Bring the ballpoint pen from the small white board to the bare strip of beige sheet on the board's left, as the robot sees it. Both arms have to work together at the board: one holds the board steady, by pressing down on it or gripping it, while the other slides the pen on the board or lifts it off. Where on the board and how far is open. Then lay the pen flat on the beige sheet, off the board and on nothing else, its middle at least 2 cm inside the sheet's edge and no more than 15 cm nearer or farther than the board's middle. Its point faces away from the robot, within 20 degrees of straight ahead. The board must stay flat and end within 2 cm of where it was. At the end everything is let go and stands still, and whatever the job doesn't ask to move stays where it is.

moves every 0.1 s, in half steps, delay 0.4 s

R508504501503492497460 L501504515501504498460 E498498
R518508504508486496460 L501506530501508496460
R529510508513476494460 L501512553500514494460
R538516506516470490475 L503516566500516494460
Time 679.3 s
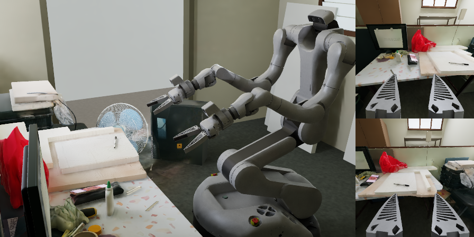C520 R463667749414541470468501595118e617649789 L500669641415542470468502595119e652649680 E500530

R539518515518468489483 L505518569501518492460
R537512514518468491500 L505520569501518492460
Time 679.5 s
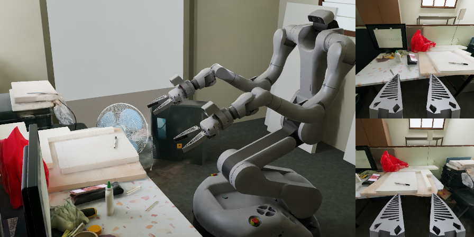C520 R465667749415542468465500594088e616649791 L500669643414543471469502595088e652649680 E500530

R536512518520470492500 L505516567501518492474
R537514516520470492500 L505514569501518492493
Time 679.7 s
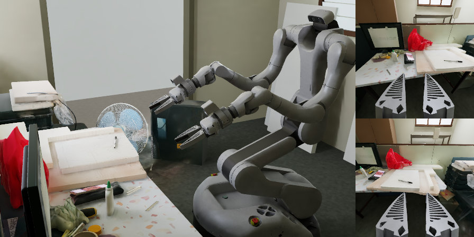C520 R468669749420546462456498590060e614649797 L500670648414545475474503596055e652648679 E500530

R535512516518468491500 L503514568501518492500
R534512520518468489500 L501510568500518494500
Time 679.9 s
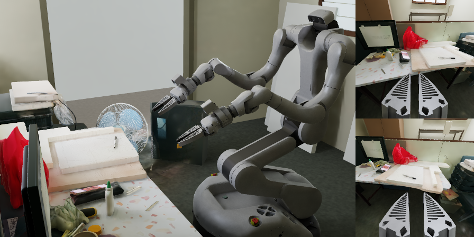C520 R473671749427551455445495584049e611649805 L500672655414547481480503598017e653648679 E500530

R531508521518470491500 L501510566500518494500
R530506518517470493500 L503512568500518494500
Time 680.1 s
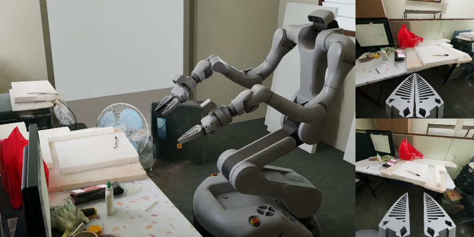C520 R477672750434556451436491576049e608647812 L501674662414550486486504599000e652648678 E500530

R532508517517468493500 L503512568501518492500
R530506518518468491500 L503512568501518492500
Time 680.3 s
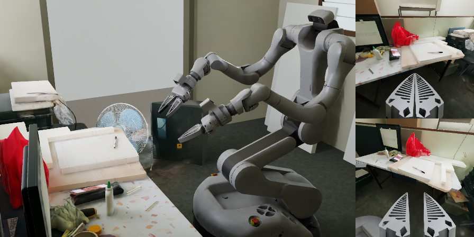C520 R482674751442562447427490568049e604644819 L501675669415552492493504600000e652647677 E500530

R528504518518470491500 L501510566501518492500
R526500517517470493500 L501512566501518492500
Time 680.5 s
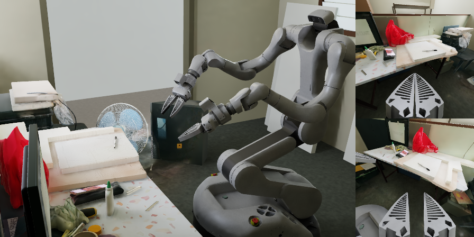C520 R486676752451567445420489558049e600640825 L501676676416554497499504600000e651647676 E500530

R526502517516468495500 L502512564500518494500
R526502517515468494500 L503512566500518494500
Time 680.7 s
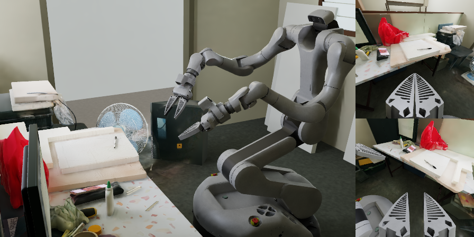C520 R490678752460572443413489547049e597636830 L501678683417556503506504600000e650646676 E500530

R527502515515470492500 L503514566501518492500
R523500512515472492500e466448508 L501512561501516492500
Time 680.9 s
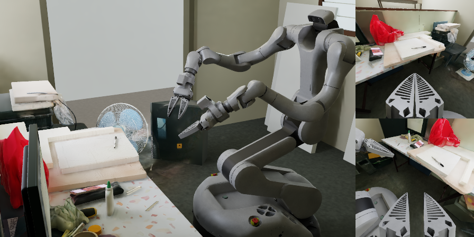C520 R495680753470577444407490537049e594631833 L501679690419558508512503599000e648644675 E500530

R510494508509482497500e473454510 L501504536499510496500
R498482512506486500500 L500502532499508496500
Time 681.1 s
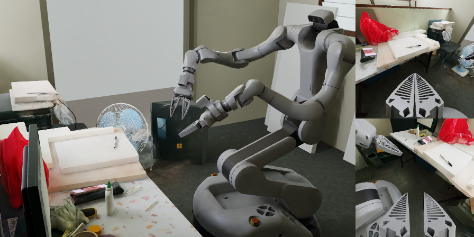C520 R499681754479581445403492525049e591627834 L502681697421560513518503598000e646643674 E500530

R510496508507484498500 L501506534501510496500
R513500504507484498500 L501506534501510496500
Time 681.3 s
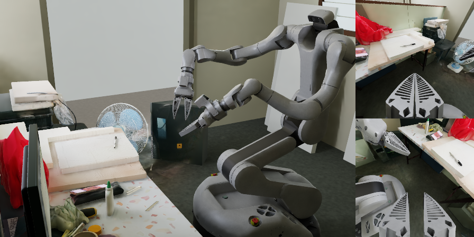C520 R503684755488585448401495513049e588624834 L502682704424562518524502597000e644642674 E500530

R511500499505488497500e484468503 L499504527501508498500
R509500499505490497500e485466508 L499500521
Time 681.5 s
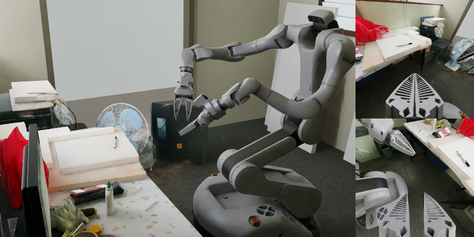C520 R505683756493586450400496507049e585620835 L502683707425564520527502596000e642640674 E500530

R492486506504494501500 L499500516500504500500
R497490503502494501500 L500500519501504498500
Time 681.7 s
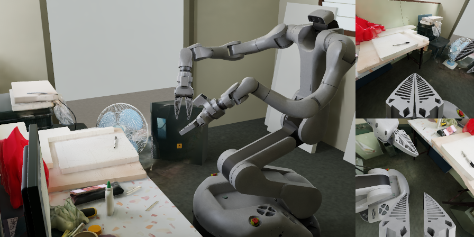C520 R506683757496588452400497502049e584618834 L502684710427565523531501595000e641639674 E500530

R506500502503494499500 L498498518501504498500
R506502500503494499500e490474505 L500498519501504498500
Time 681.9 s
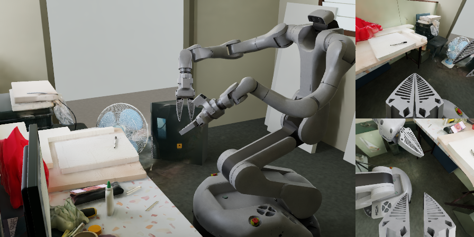C520 R509685757500589454400499497049e583616834 L502684713428565524533501595000e640639674 E500530

R506502500503492499500e487470506 L502502520501506498500
R490486505 L503502518
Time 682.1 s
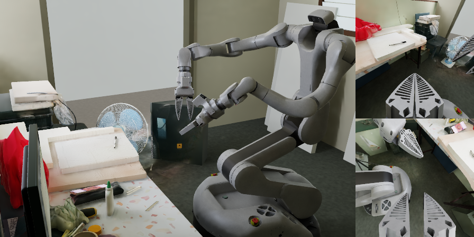C520 R508684758501589455400499495049e582613834 L502685714429566525534501594000e639639674 E500530

R493488502 L499500508
L499498504
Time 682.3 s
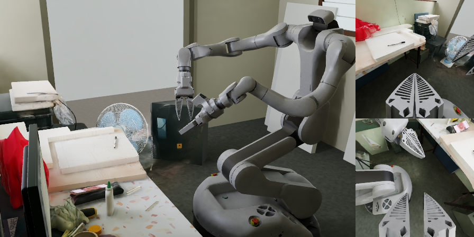C520 R510685758503590456400500493049e581612834 L502684715429566525535501594000e639638674 E500530

L499498504
L499496504
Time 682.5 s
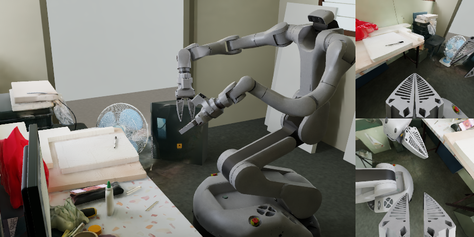C520 R510685758504590457400500490049e580610835 L502685717430566527536500593000e638638674 E500530

L499496504
L499498504
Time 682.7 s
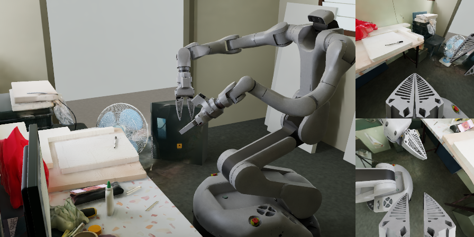C520 R510684758504590457400500490049e580610835 L503685717430567527536500593000e638637674 E500530

hold
hold
hold
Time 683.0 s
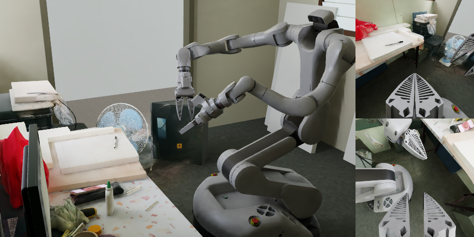C520 R510684758504590457400500490049e580609835 L502685717430566527536500593000e638637674 E500530

B505501499
B510502499
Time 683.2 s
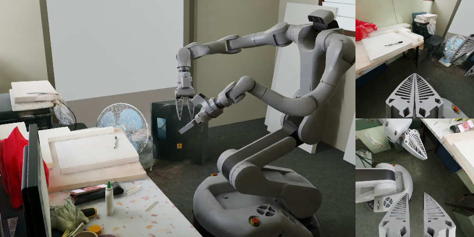C520 R510684758504590457400500490049e580609835 L502685717430566527537500593000e637637674 E500530

B514503499
B518504500
B520504500
B521505500
B522506500
B522506500
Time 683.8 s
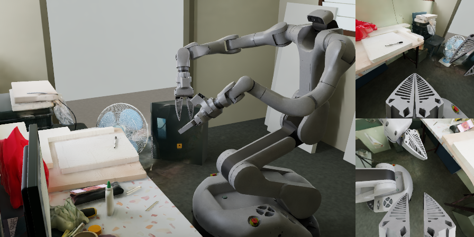C520 R508684758504590457400500490049e579609835 L501685717430566527537500593000e636637673 E500530

B522506500
B522506500
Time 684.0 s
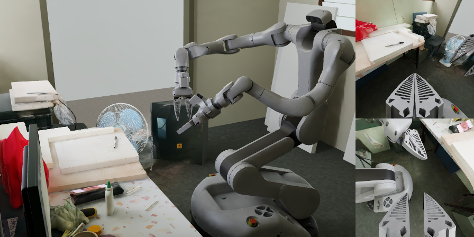C520 R507684757504590457400500490049e577609834 L499685716430566527537500593000e634637672 E500530

B522506500
B521506500
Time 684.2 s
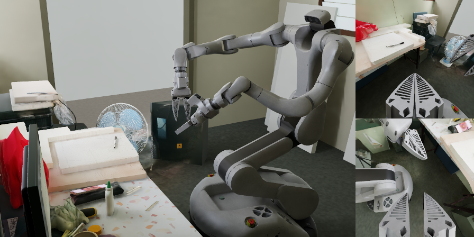C520 R504684756504590457400500490049e575609833 L497685715430566527537500593000e632637671 E500530

B521506500
B521506500
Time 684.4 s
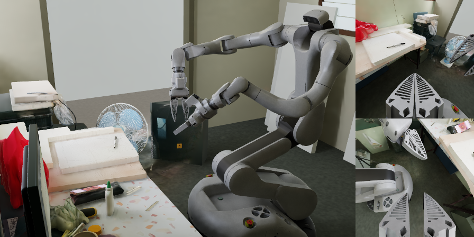C520 R502684754504590457400500490049e573609832 L495685714430566527537500593000e630637670 E500530

B521506500
B522507500
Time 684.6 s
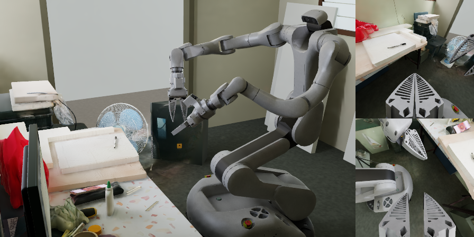C520 R500684753504590457400500490049e570609831 L492685713430566527537500593000e628637669 E500530

B522507500
B522507500
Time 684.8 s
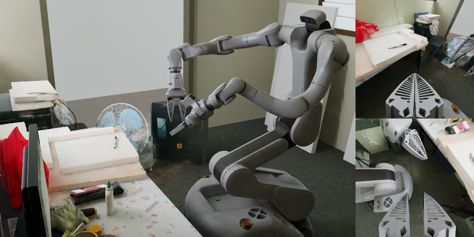C520 R498684752504590457400500490049e568609829 L490685711430566527537500593000e626637668 E500530

B522506500
B522506500
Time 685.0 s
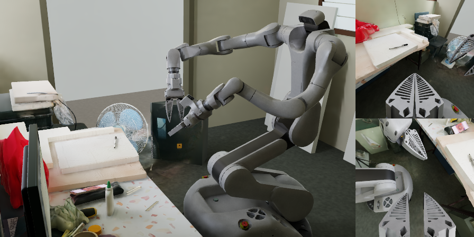C520 R496684751504590457400500490049e566609828 L488685710430566527537500593000e624637667 E500530

B521506500
B521506500
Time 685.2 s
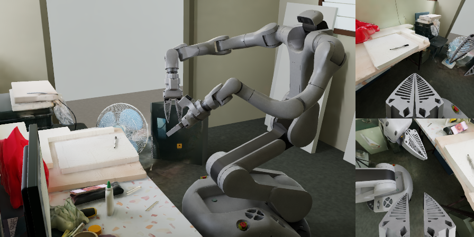C520 R494684750504590457400500490049e564609827 L486685709430566527537500593000e622637665 E500530

B521506500
B521506500
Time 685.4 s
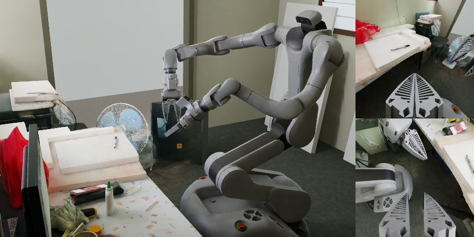C520 R492684748504590457400500490049e562609826 L484685708430566527537500593000e619637664 E500530

B522506500
B522506500
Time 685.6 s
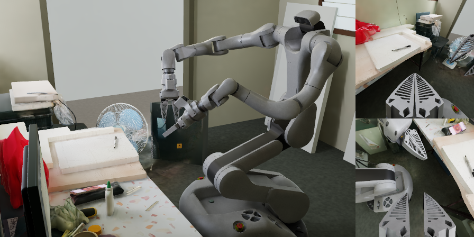C520 R489684747504590457400500490049e560609824 L482685707430566527537500593000e617637663 E500530

B522506500
B522507500
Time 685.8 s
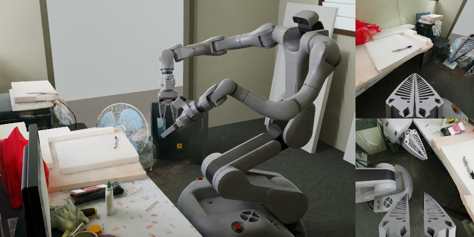C520 R487684746504590457400500490049e558609823 L480685705430566527537500593000e615637662 E500530

B521507499
B521507500
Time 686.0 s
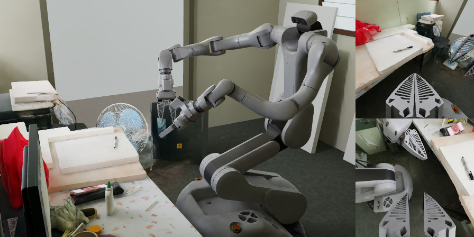C520 R485684745504590457400500490049e556609822 L478685704430566527537500593000e613637660 E500530

B521506500
B521506500
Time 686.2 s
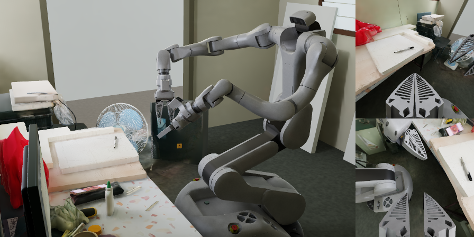C520 R483684744504590457400500490049e554609821 L476685703430566527537500593000e611637659 E500530

B522506500
B522506500
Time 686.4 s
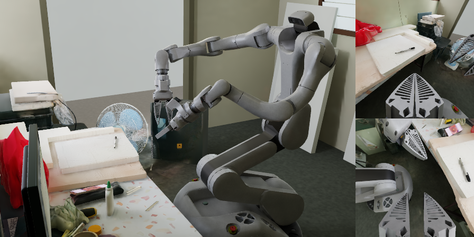C520 R481684742504590457400500490049e551609820 L473685702430566527537500593000e609637658 E500530

B522506500
B522506500
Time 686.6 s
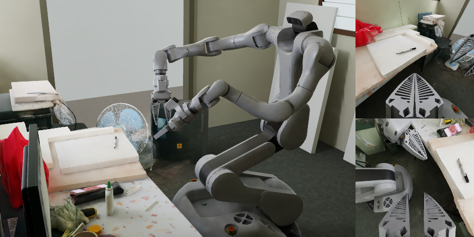C520 R479684741504590457400500490049e549609818 L471685700430566527537500593000e607637657 E500530

B522506500
B521506500
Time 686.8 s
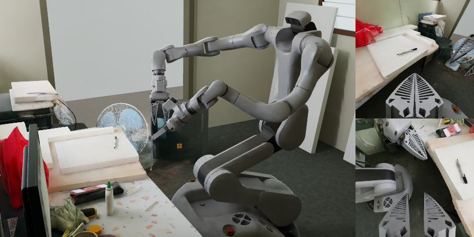C520 R477684740504590457400500490049e547609817 L469685699430566527537500593000e605637656 E500530

B521506500
B521507500
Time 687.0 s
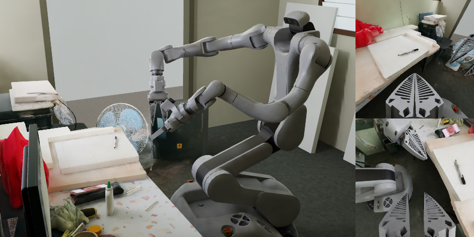C520 R475684739504590457400500490049e545609816 L467685698430566527537500593000e602637654 E500530

B521507500
B522507500
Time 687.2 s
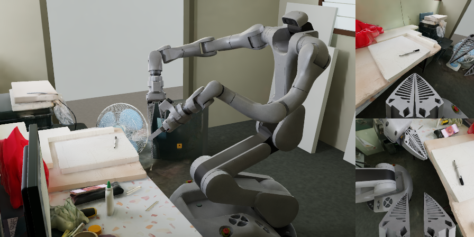C520 R473684737504590457400500490049e543609815 L465685697430566527537500593000e600637653 E500530

B522506500
B522506500
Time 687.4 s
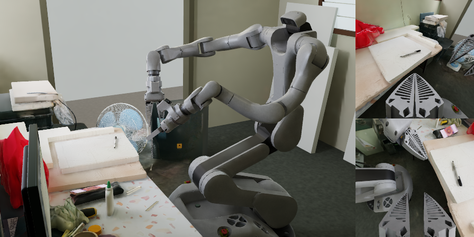C520 R470684736504590457400500490049e541609814 L463685696430566527537500593000e598637652 E500530

B522506500
B522506500
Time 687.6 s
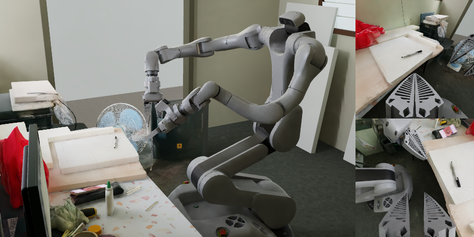C520 R468684735504590457400500490049e539609812 L461685694430566527537500593000e596637651 E500530

B521506500
B521506500
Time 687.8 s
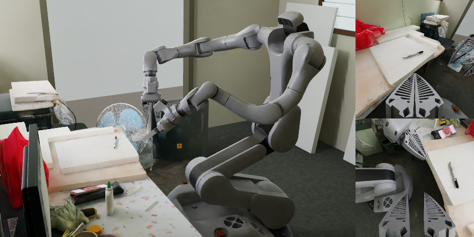C520 R466684734504590457400500490049e537609811 L459685693430566527537500593000e594637649 E500530

B521506500
B521506500
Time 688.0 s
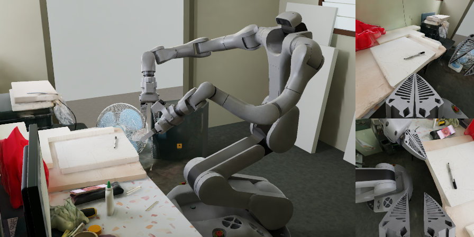C520 R464684733504590457400500490049e534609810 L457685692430566527537500593000e592637648 E500530

B522506500
B522506500
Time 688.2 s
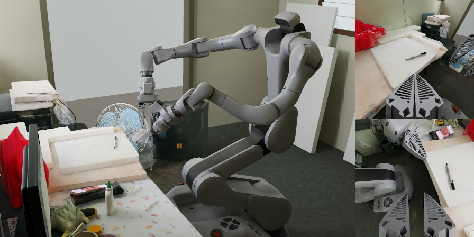C520 R462684731504590457400500490049e532609809 L454685691430566527537500593000e590637647 E500530

B522507500
B522507500
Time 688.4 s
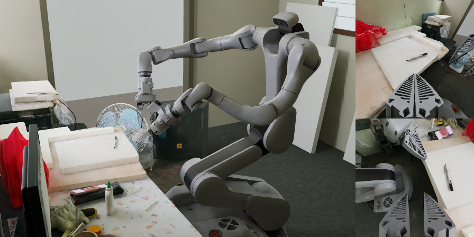C520 R460684730504590457400500490049e530609808 L452685690430566527537500593000e588637646 E500530

B521507500
B521506500
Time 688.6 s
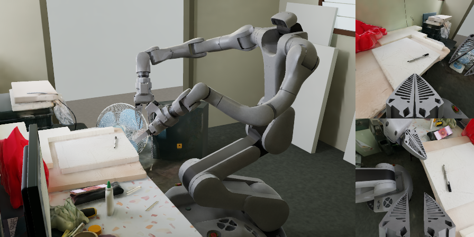C520 R458684729504590457400500490049e528609806 L450685688430566527537500593000e586637645 E500530

B521506500
B521506500
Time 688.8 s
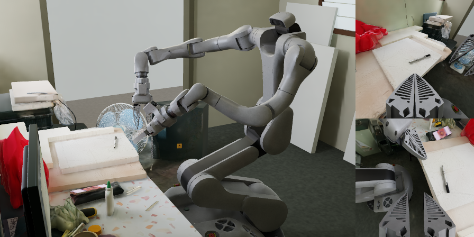C520 R456684728504590457400500490049e526609805 L448685687430566527537500593000e583637644 E500530

B522506500
B522506500
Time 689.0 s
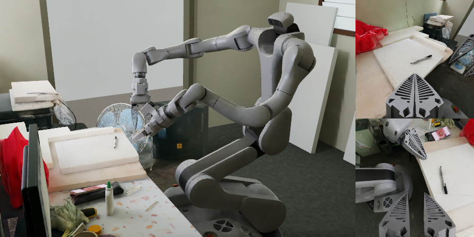C520 R453684726504590457400500490049e524609804 L446685686430566527537500593000e581637642 E500530

B522506500
B522506500
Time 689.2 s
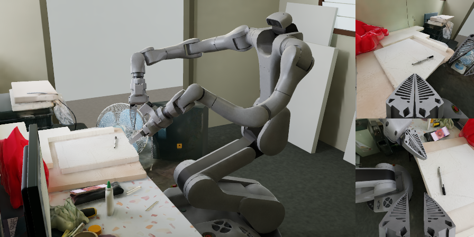C520 R451684725504590457400500490049e522609803 L444685685430566527537500593000e579637641 E500530

B522506500
B521506500
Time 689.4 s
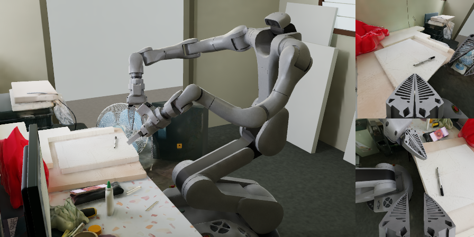C520 R449684724504590457400500490049e520609801 L442685684430566527537500593000e577637640 E500530

B521507500
B521507500
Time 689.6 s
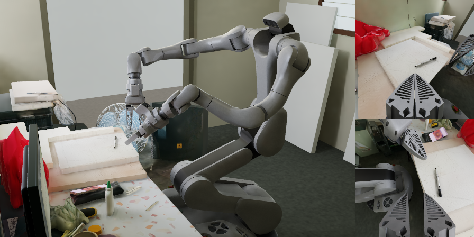C520 R447684723504590457400500490049e518609800 L440685682430566527537500593000e575637639 E500530

B521507500
B522506500
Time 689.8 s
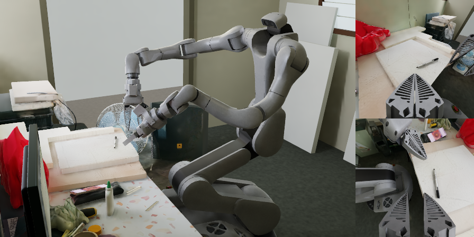C520 R445684722504590457400500490049e515609799 L437685681430566527537500593000e573637637 E500530

B522506500
B522506500
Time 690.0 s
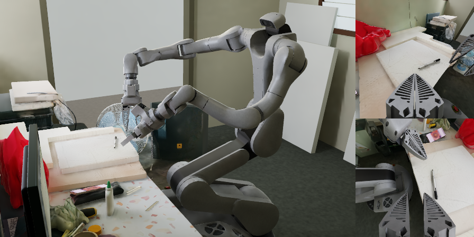C520 R443684721504590457400500490049e513609798 L435685680430566527537500593000e571637636 E500530

B522506500
B521506500
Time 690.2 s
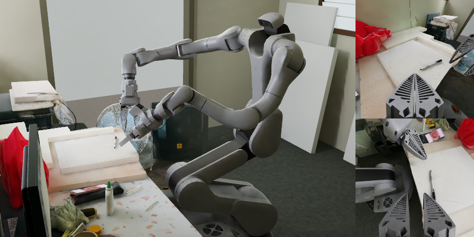C520 R441684719504590457400500490049e511609797 L433685679430566527537500593000e569637635 E500530

B521506500
B521506500
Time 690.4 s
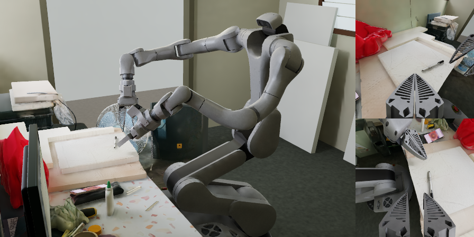C520 R439684718504590457400500490049e509609795 L431685677430566527537500593000e567637634 E500530

B521506500
B522506500
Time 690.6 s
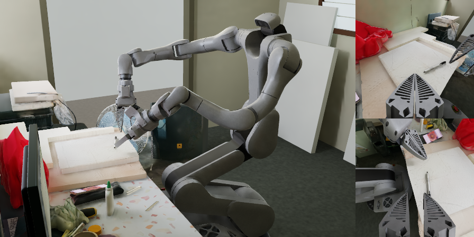C520 R437684717504590457400500490049e507609794 L429685676430566527537500593000e564637633 E500530

B522506500
B522507500
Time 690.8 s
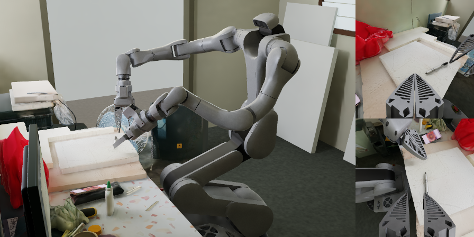C520 R434684716504590457400500490049e505609793 L427685675430566527537500593000e562637631 E500530

B517506500
B512505500
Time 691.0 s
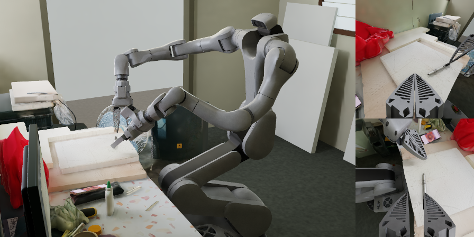C520 R432684715504590457400500490049e503609792 L425685674430566527537500593000e560637630 E500530

B507504500
hold
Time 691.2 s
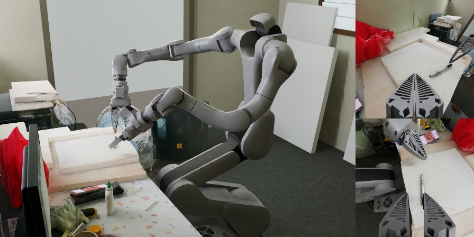C520 R430684713504590457400500490049e501609791 L423685673430566527537500593000e558637629 E500530

hold
hold
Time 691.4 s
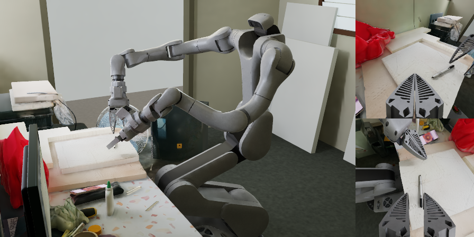C520 R428684712504590457400500490049e499609790 L421685672430566527537500593000e556637628 E500530

hold
R497504497503500499491 L500506500
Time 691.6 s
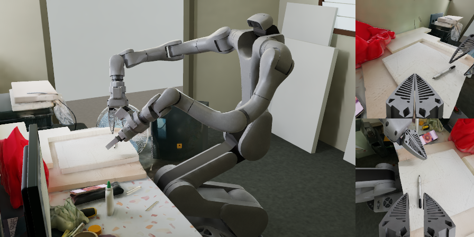C520 R428684712504590457400500490049e498609789 L420685671430566527537500593000e555637627 E500530

R494506494503500499491 L500510500
R493504489500500500495 L502514501
R492506491e491484495 L504518501
R492508491e489480494 L504520499
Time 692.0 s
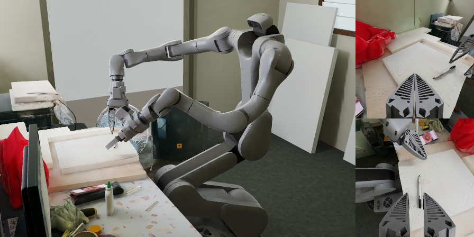C520 R427685712504590457400500490047e498609789 L420685671430566527537500593000e555637627 E500530

R482494492 L503518497
R486496491 L501518496
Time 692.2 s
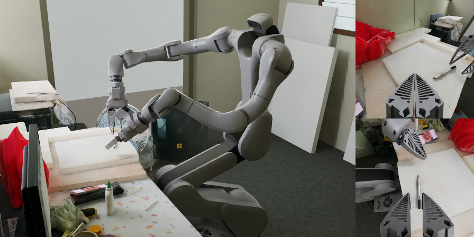C520 R427685711504590458400500490040e497609787 L420685671430566527537500593000e555637627 E500530

R493506489 L501518496
R492506491 L503518497
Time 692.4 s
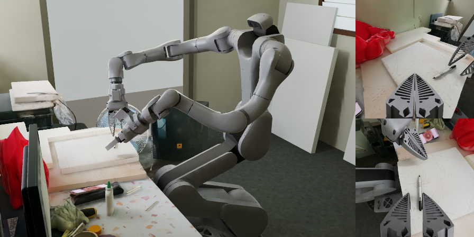C520 R427687710505590458400501490040e497608787 L420686671430566528537500593000e556638627 E500530

R490506491503500499500e488484485 L503518497
R490508491e488480485 L503520497
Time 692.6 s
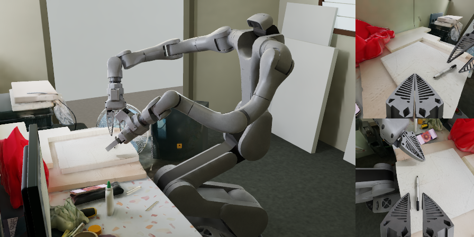C520 R425686710504590457400500490040e496607786 L420687672430566528537500593000e556638628 E500530

R483492488 L502520494
R490494492 L502518494
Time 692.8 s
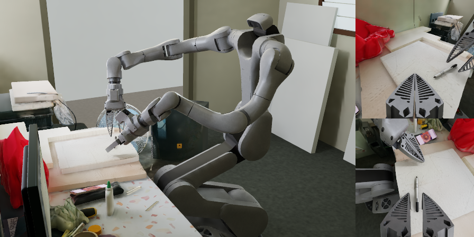C520 R425687709504590457400500491040e495607785 L420689672430566528537500593000e556638628 E500530

R499500496 L501516496
L503516497
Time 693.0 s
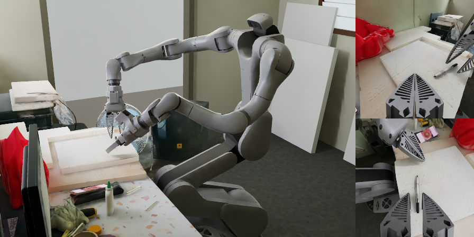C520 R425689708505591459400502491040e495606784 L420690672430566528537500593000e557638628 E500530

L503516497
Re496484505 L503518497
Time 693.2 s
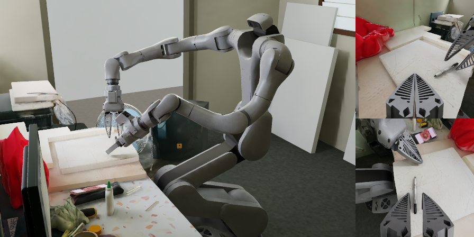C520 R423688708505591458400501491040e494605783 L420691672430566528537500593000e557639628 E500530

Re496482505 L504520495
R500500500500500500500 L500500500500500500500
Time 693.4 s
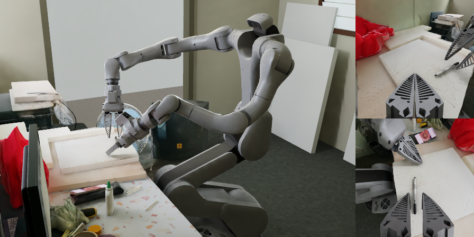C520 R423688707504591458400501491040e494605782 L420692672430566528537500593000e557639628 E500530

R500500500500500500500 L500500500
L503502499
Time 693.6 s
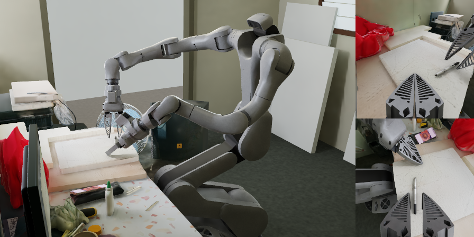C520 R424689707505591458400501490040e494604782 L419692672430566528537500593000e557639628 E500530

hold
L503504499
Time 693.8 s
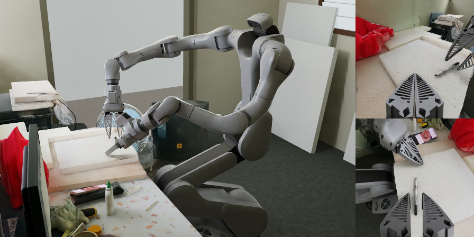C520 R423688707505591458400501490040e493603783 L419692672429565528537500593000e557639628 E500530

L503506499
R504504501 L503506499
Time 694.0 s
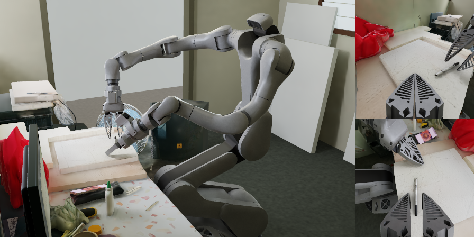C520 R423688707505591458400501490040e493603783 L419692672429565528537500593000e557639628 E500530

L503504499
L503504499
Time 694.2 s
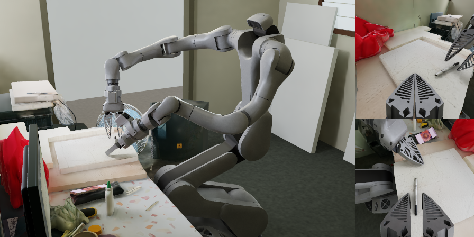C520 R423688707505591458400501490040e493603783 L419692672429565528537500593000e557639628 E500530

L503504499
L503504499
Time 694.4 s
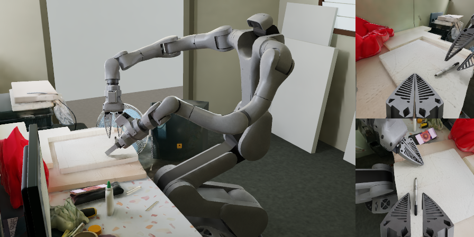C520 R423688707505591458400501490040e493603783 L419692672429565528537500593000e557639628 E500530

L503504499
L503504499
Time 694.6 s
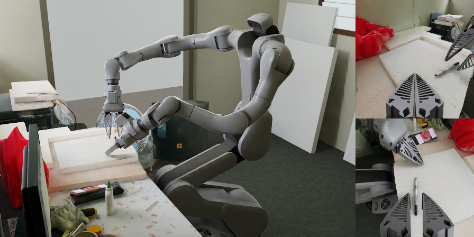C520 R423688707505591458400501490040e493603783 L419692672429565528537500593000e557639628 E500530

L503504499
R499504497500500500492 L503504499
R497510495500500500492 L503504499
R497512495 L503504499
R500514494 L503504499
R500516494500502500500 L503504499
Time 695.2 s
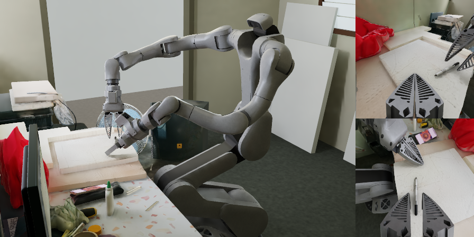C520 R423688707505591458400501490038e493603783 L419692672429565528537500593000e557639628 E500530

R501516496e499496502 L503504499
R506516496e499496502 L503504499
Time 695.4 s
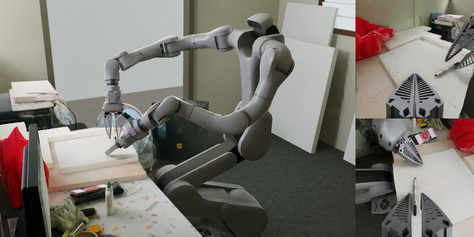C520 R423689706504591458400500490031e493603782 L419692672429565528537500593000e557639628 E500530

R496506494 L503504499
R498506493 L503504499
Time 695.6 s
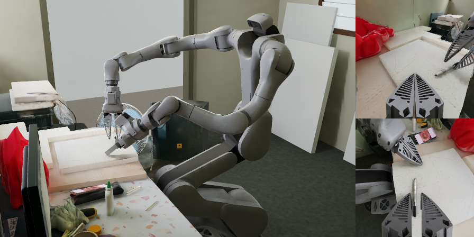C520 R422689706504591458400500490031e493603782 L419692672429565528537500593000e557639628 E500530

R501510496 L503504499
R503512499 L503504499
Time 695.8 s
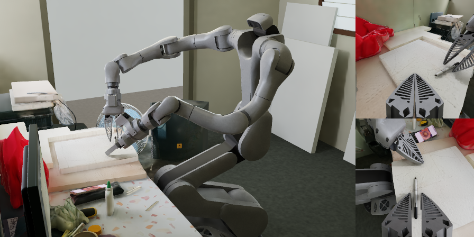C520 R423692706504591458400501491031e493603782 L419692672429565528537500593000e557639628 E500530

R504510499500500500494 L503504499
R504508499500500500494 L503504499
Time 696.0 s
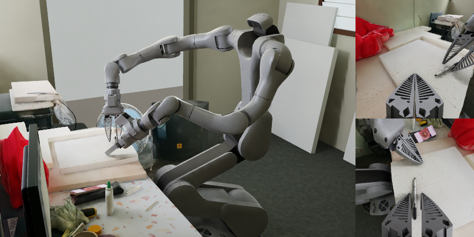C520 R422692705504591458400500491031e493603781 L419692672429565528537500593000e557639628 E500530

R504508501501500498477 L503504499
R501506503501500498480 L503504499
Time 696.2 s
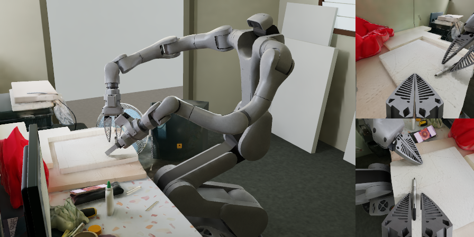C520 R422692705504591458400500491031e493603781 L419692672429565528537500593000e557639628 E500530

R504506499501500498494e497494501 L503504499
R506506500e499492504 L503504499
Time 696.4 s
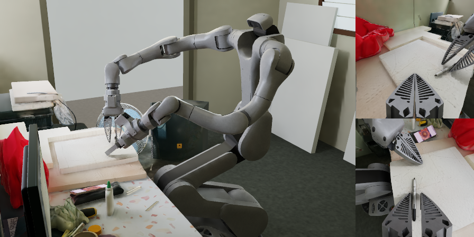C520 R422693704503591458400499491027e493604781 L419692672429565528537500593000e557639628 E500530

hold
R504502499
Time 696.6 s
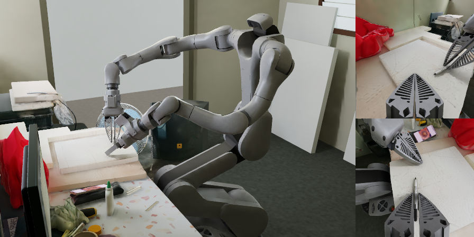C520 R422693705503591458400500491010e493604781 L419692672429565528537500593000e557639628 E500530

R504502501
R502502501
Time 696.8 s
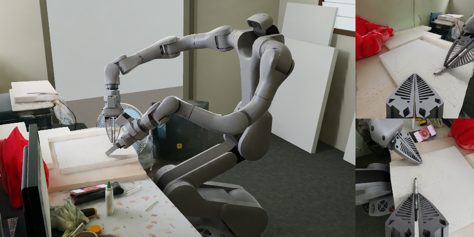C520 R422693705503591458400500491008e493603781 L419693672430565528537500593000e557639628 E500530

R502502501
R502504501
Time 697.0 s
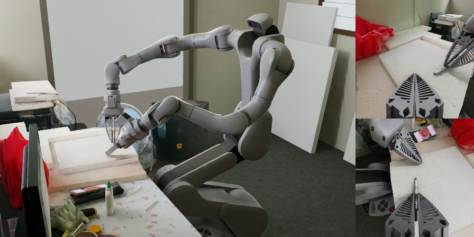C520 R422693705504591458400500491008e493603781 L419693672430565528537500593000e557639628 E500530

R502504501
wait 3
R502492501
R502482501
R501464503500508500500
R499452504500516500500
R492450504500526500500
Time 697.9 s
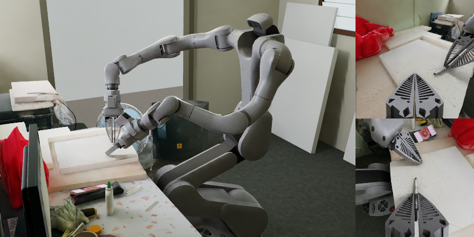C520 R422693704504591458400500491008e493602781 L419693672430565528537500593000e557639628 E500530

R491454501499532502500
R496468499500534500500 L509482490
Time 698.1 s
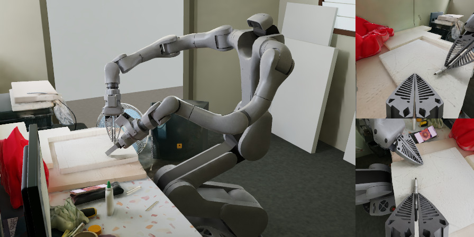C520 R423691704504591458400500492008e492601782 L419692672430565528537500593000e557639628 E500530

R497478497500534500500 L517462480
R501490485500530500500 L525448468
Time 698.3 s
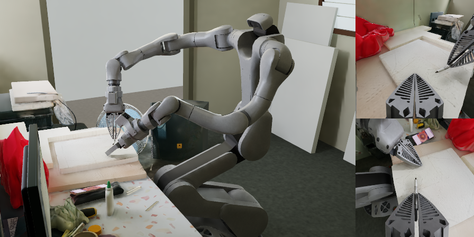C520 R423687704501591458400501498008e493599785 L419692672430565528537500593000e557639628 E500530

R506502477501526498500 L532446462
R508506471501522498500 L532450460
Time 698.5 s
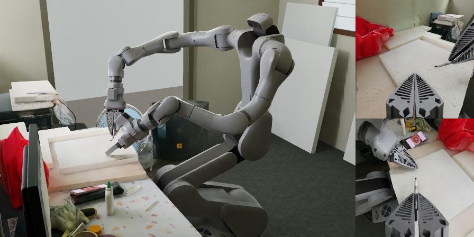C520 R423683704496590457400500510008e493598787 L419692672430565528537500593000e557639628 E500530

R510506457501522498500 L533456456
R513506447501522498500 L537458451
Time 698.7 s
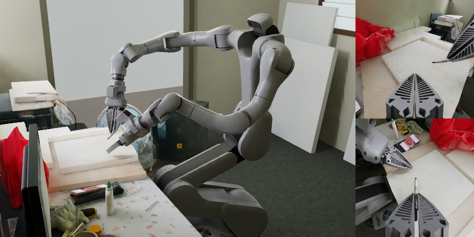C520 R422680703490590458402500521008e494598788 L421688669430566528537500593000e558639626 E500530

R516510444501520496500 L535462451
R518512441501522496500 L538468447
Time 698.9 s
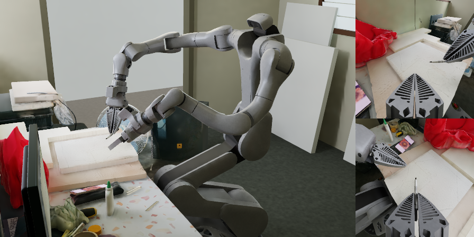C520 R422680700487590459405500530008e493599787 L424682666430565528537500593000e560638623 E500530

R516510434501522496500 L539472446
R522514434501520496500e497516434 L539476446
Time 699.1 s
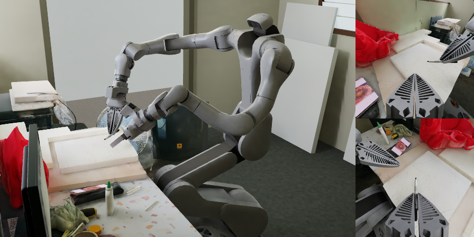C520 R422680696483590460408499538008e493601783 L428678661430565528537500593000e562638620 E500530

R521514429501520496500e499512434 L540478444
R505500428500524500500 L542480442
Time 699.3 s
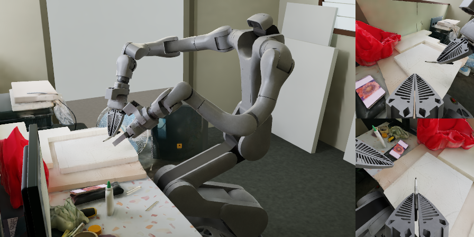C520 R422679690480590461411499545008e492604777 L431674656430565528537500593000e564637616 E500530

R509496423498522499500 L540482442
R520516427501520498500e507510435 L542486442e548478457
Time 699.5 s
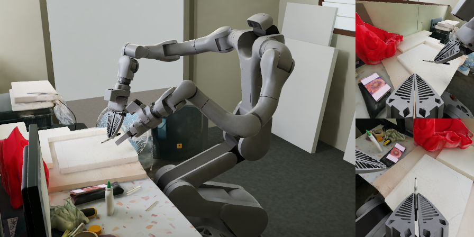C520 R423680684477590463415500552008e492607770 L435671651430565528537500593000e568636612 E500530

R516518425501522498500e507500441 L543486440e552474456
R502506429498522499500 L538486435
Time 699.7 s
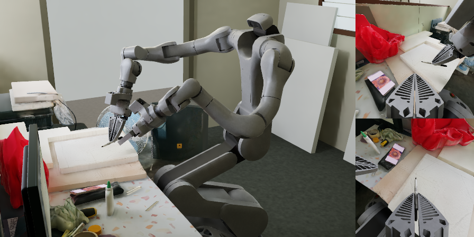C520 R424680677474590466419500559008e492608764 L439668645430565528537500593000e571634608 E500530

R504510432497522501500 L539488439
R509522435500522500500 L540492442
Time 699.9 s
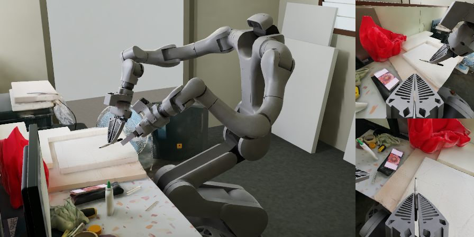C520 R425681671472590468424500565008e492610757 L443666640430565529537500593000e575633605 E500530

R514532437499522497500 L540494444
R514536444499524497500e520504446 L537496451
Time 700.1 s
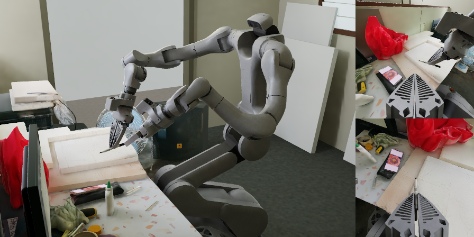C520 R426683664470591470430500571008e493610751 L447665634430565528537500593000e580630600 E500530

R513540454499524497500e520504452 L530498461
R500524462499522502500 L522500471
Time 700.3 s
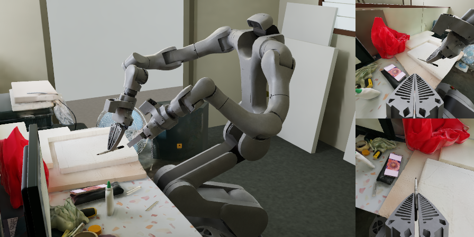C520 R426683658467590473436499577008e495611745 L450663628430565528537500593000e585628598 E500530

R502524473499516502500 L513500487e523480487
R506528483500512500500 L505500497e515482488
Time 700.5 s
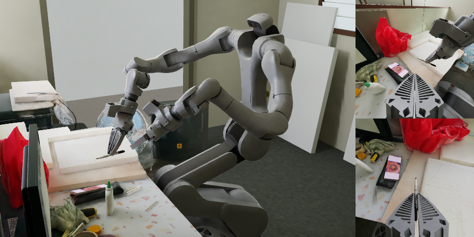C520 R427687653465591475442500581008e497612739 L454663622430565528537500593000e590626595 E500530

R504528493501512498500 L500500494
R504522495501508498500
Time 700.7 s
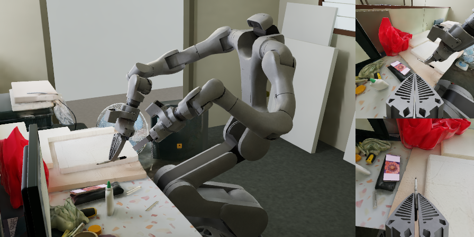C520 R427690649463590478449500586008e499612735 L457662618430566528537500593000e593625594 E500530

R503518497e497498501
R501518498e493498508
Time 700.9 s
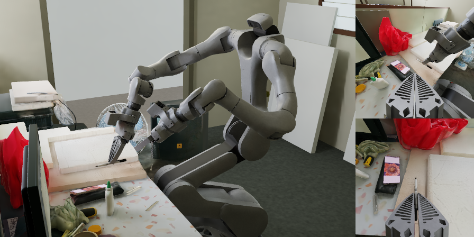C520 R428692646462590480453500589008e501613731 L458662617430565528537500593000e595623593 E500530

R490504499
R491506501 Le507488492
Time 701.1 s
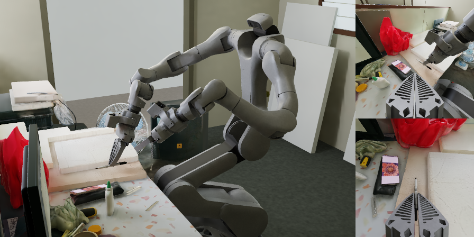C520 R428694646462590481457500590008e502613730 L458662617430566528537500593000e595623592 E500530

R497510501 Le507484492
R497510501 L500500494
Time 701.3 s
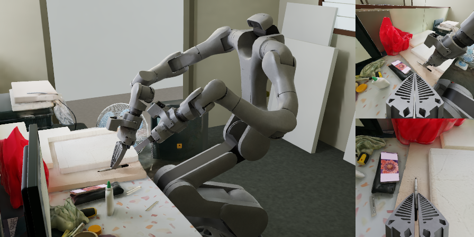C520 R429697646462591482457500590008e502613729 L458662617430566528537500593000e595623592 E500530

R500508500
R500506500
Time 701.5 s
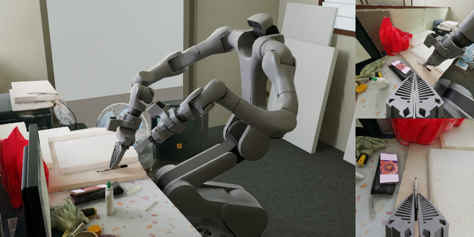C520 R428698646462591482457500590008e502613729 L458662617430565528537500593000e595622592 E500530

R501504498
R501504498
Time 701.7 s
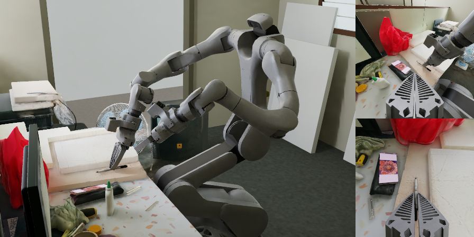C520 R428698646462591482457500590008e502613729 L458662617430565528537500593000e596621591 E500530

hold
hold
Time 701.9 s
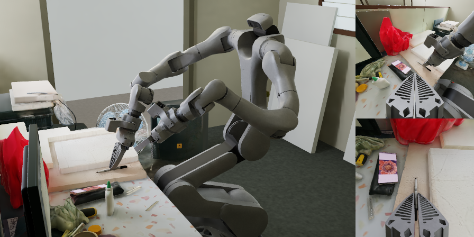C520 R428699646462591482457500591008e502613729 L458662617430566528537500593000e596621591 E500530

hold
hold
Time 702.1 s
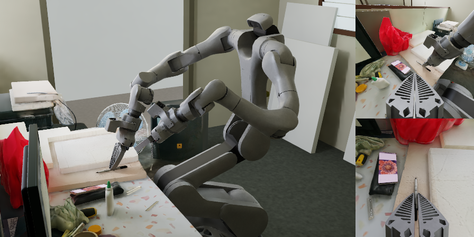C520 R428699646462591482457500591008e502613729 L458662617430565528537500593000e596621591 E500530

hold
hold
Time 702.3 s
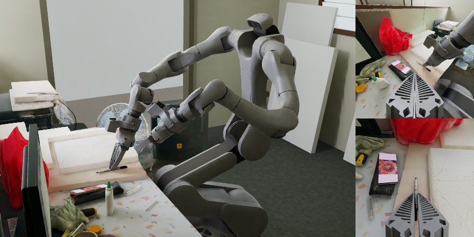C520 R428699646462591482457500591008e502613729 L458662617430565528537500593000e596621591 E500530

R500500500500500500520
R500500500500500500520
R500500500500500500514
hold
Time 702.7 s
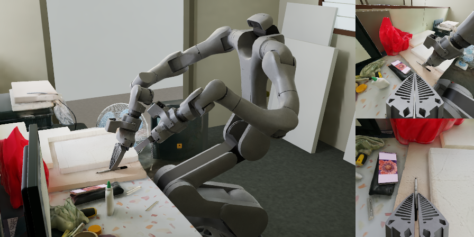C520 R428699646462591482458500591008e502613729 L458662617430565528537500593000e596621591 E500530

hold
hold
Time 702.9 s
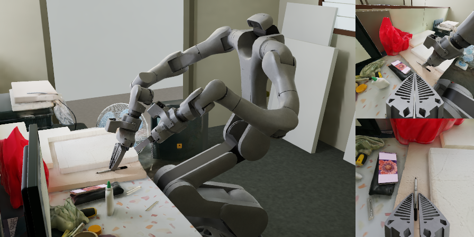C520 R428699646462591482458500591019e502613729 L458662617430565528537500593000e596621591 E500530

hold
R504484501
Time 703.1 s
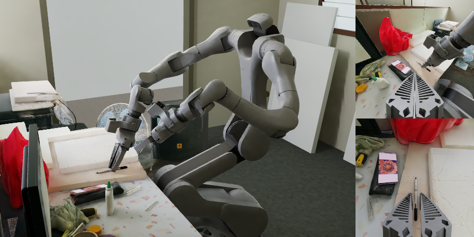C520 R428699646462591482458500591026e502613729 L458662617430565528537500593000e596621591 E500530

R509470503
R515442505
R520424509
R501414509e439408558
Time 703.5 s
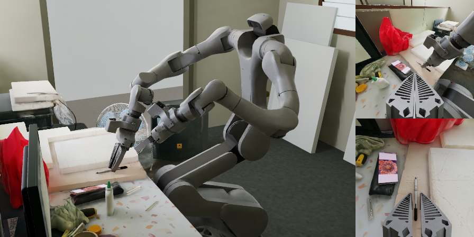C520 R428699646462591482457500590026e502613729 L458662617430565528537500593000e596621591 E500530

R483408507497502508500
R485438499496502505500
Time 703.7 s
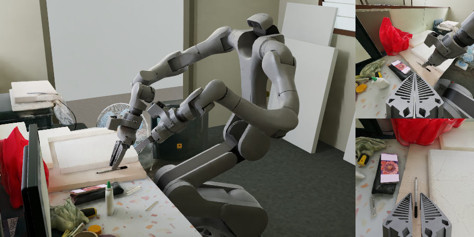C520 R431696646462591482457500590026e500612732 L458662617430565528537500593000e596621591 E500530

R491474501
R497494503
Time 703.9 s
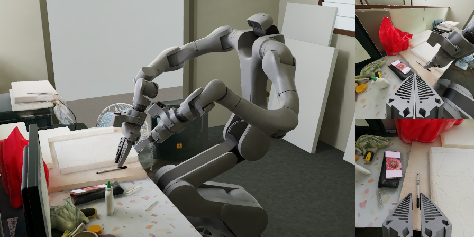C520 R435691647464592483457500590026e496607737 L458662617430565528537500593000e596621591 E500530

R499496502
R497494501
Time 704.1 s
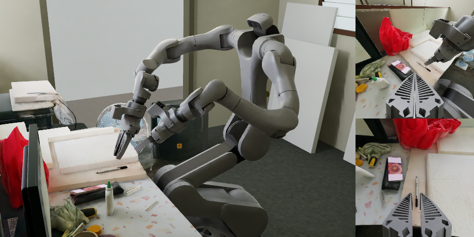C520 R434684647462591482457500590026e492600740 L458662617430565528537500593000e596621591 E500530

R497496501
hold
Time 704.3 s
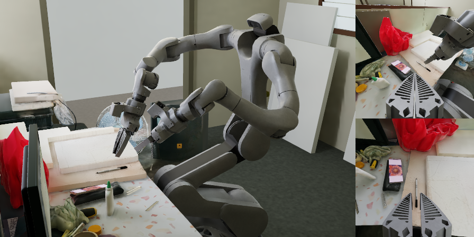C520 R433682647462591481458501591026e492599741 L458662617430565528537500593000e596621591 E500530

hold
hold
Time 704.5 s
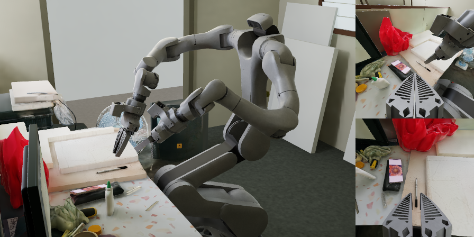C520 R433682647462590481458501591026e492598741 L458662617430565528537500593000e596621591 E500530

hold
hold
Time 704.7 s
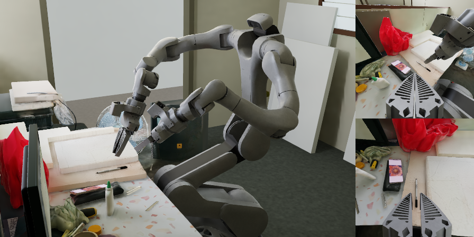C520 R433682647462590481458501591026e491598741 L458662617430565528537500593000e596621591 E500530

hold
hold
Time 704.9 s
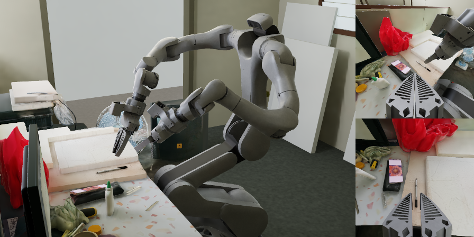C520 R433682647462590481458501591026e491598741 L458662617430565528537500593000e596621591 E500530

hold
hold
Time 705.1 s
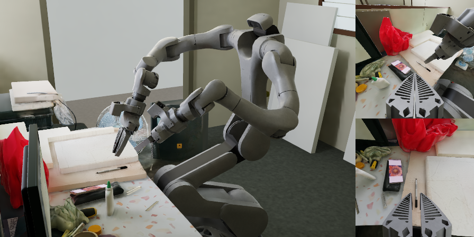C520 R433682647462590481458501591026e491598741 L458662617430565528537500593000e596621591 E500530

hold
hold
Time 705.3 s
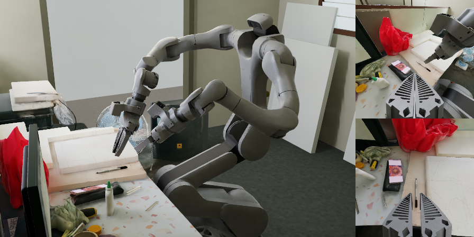C520 R433682647462590481458501591026e491598741 L458662617430565528537500593000e596621591 E500530

hold
hold
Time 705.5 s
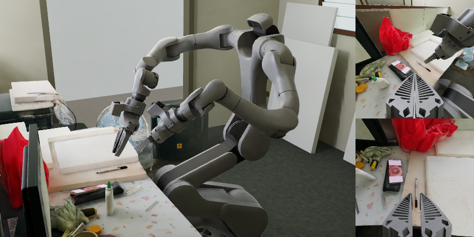C520 R433682647462590481458501591026e491598741 L458662617430565528537500593000e596621591 E500530

done
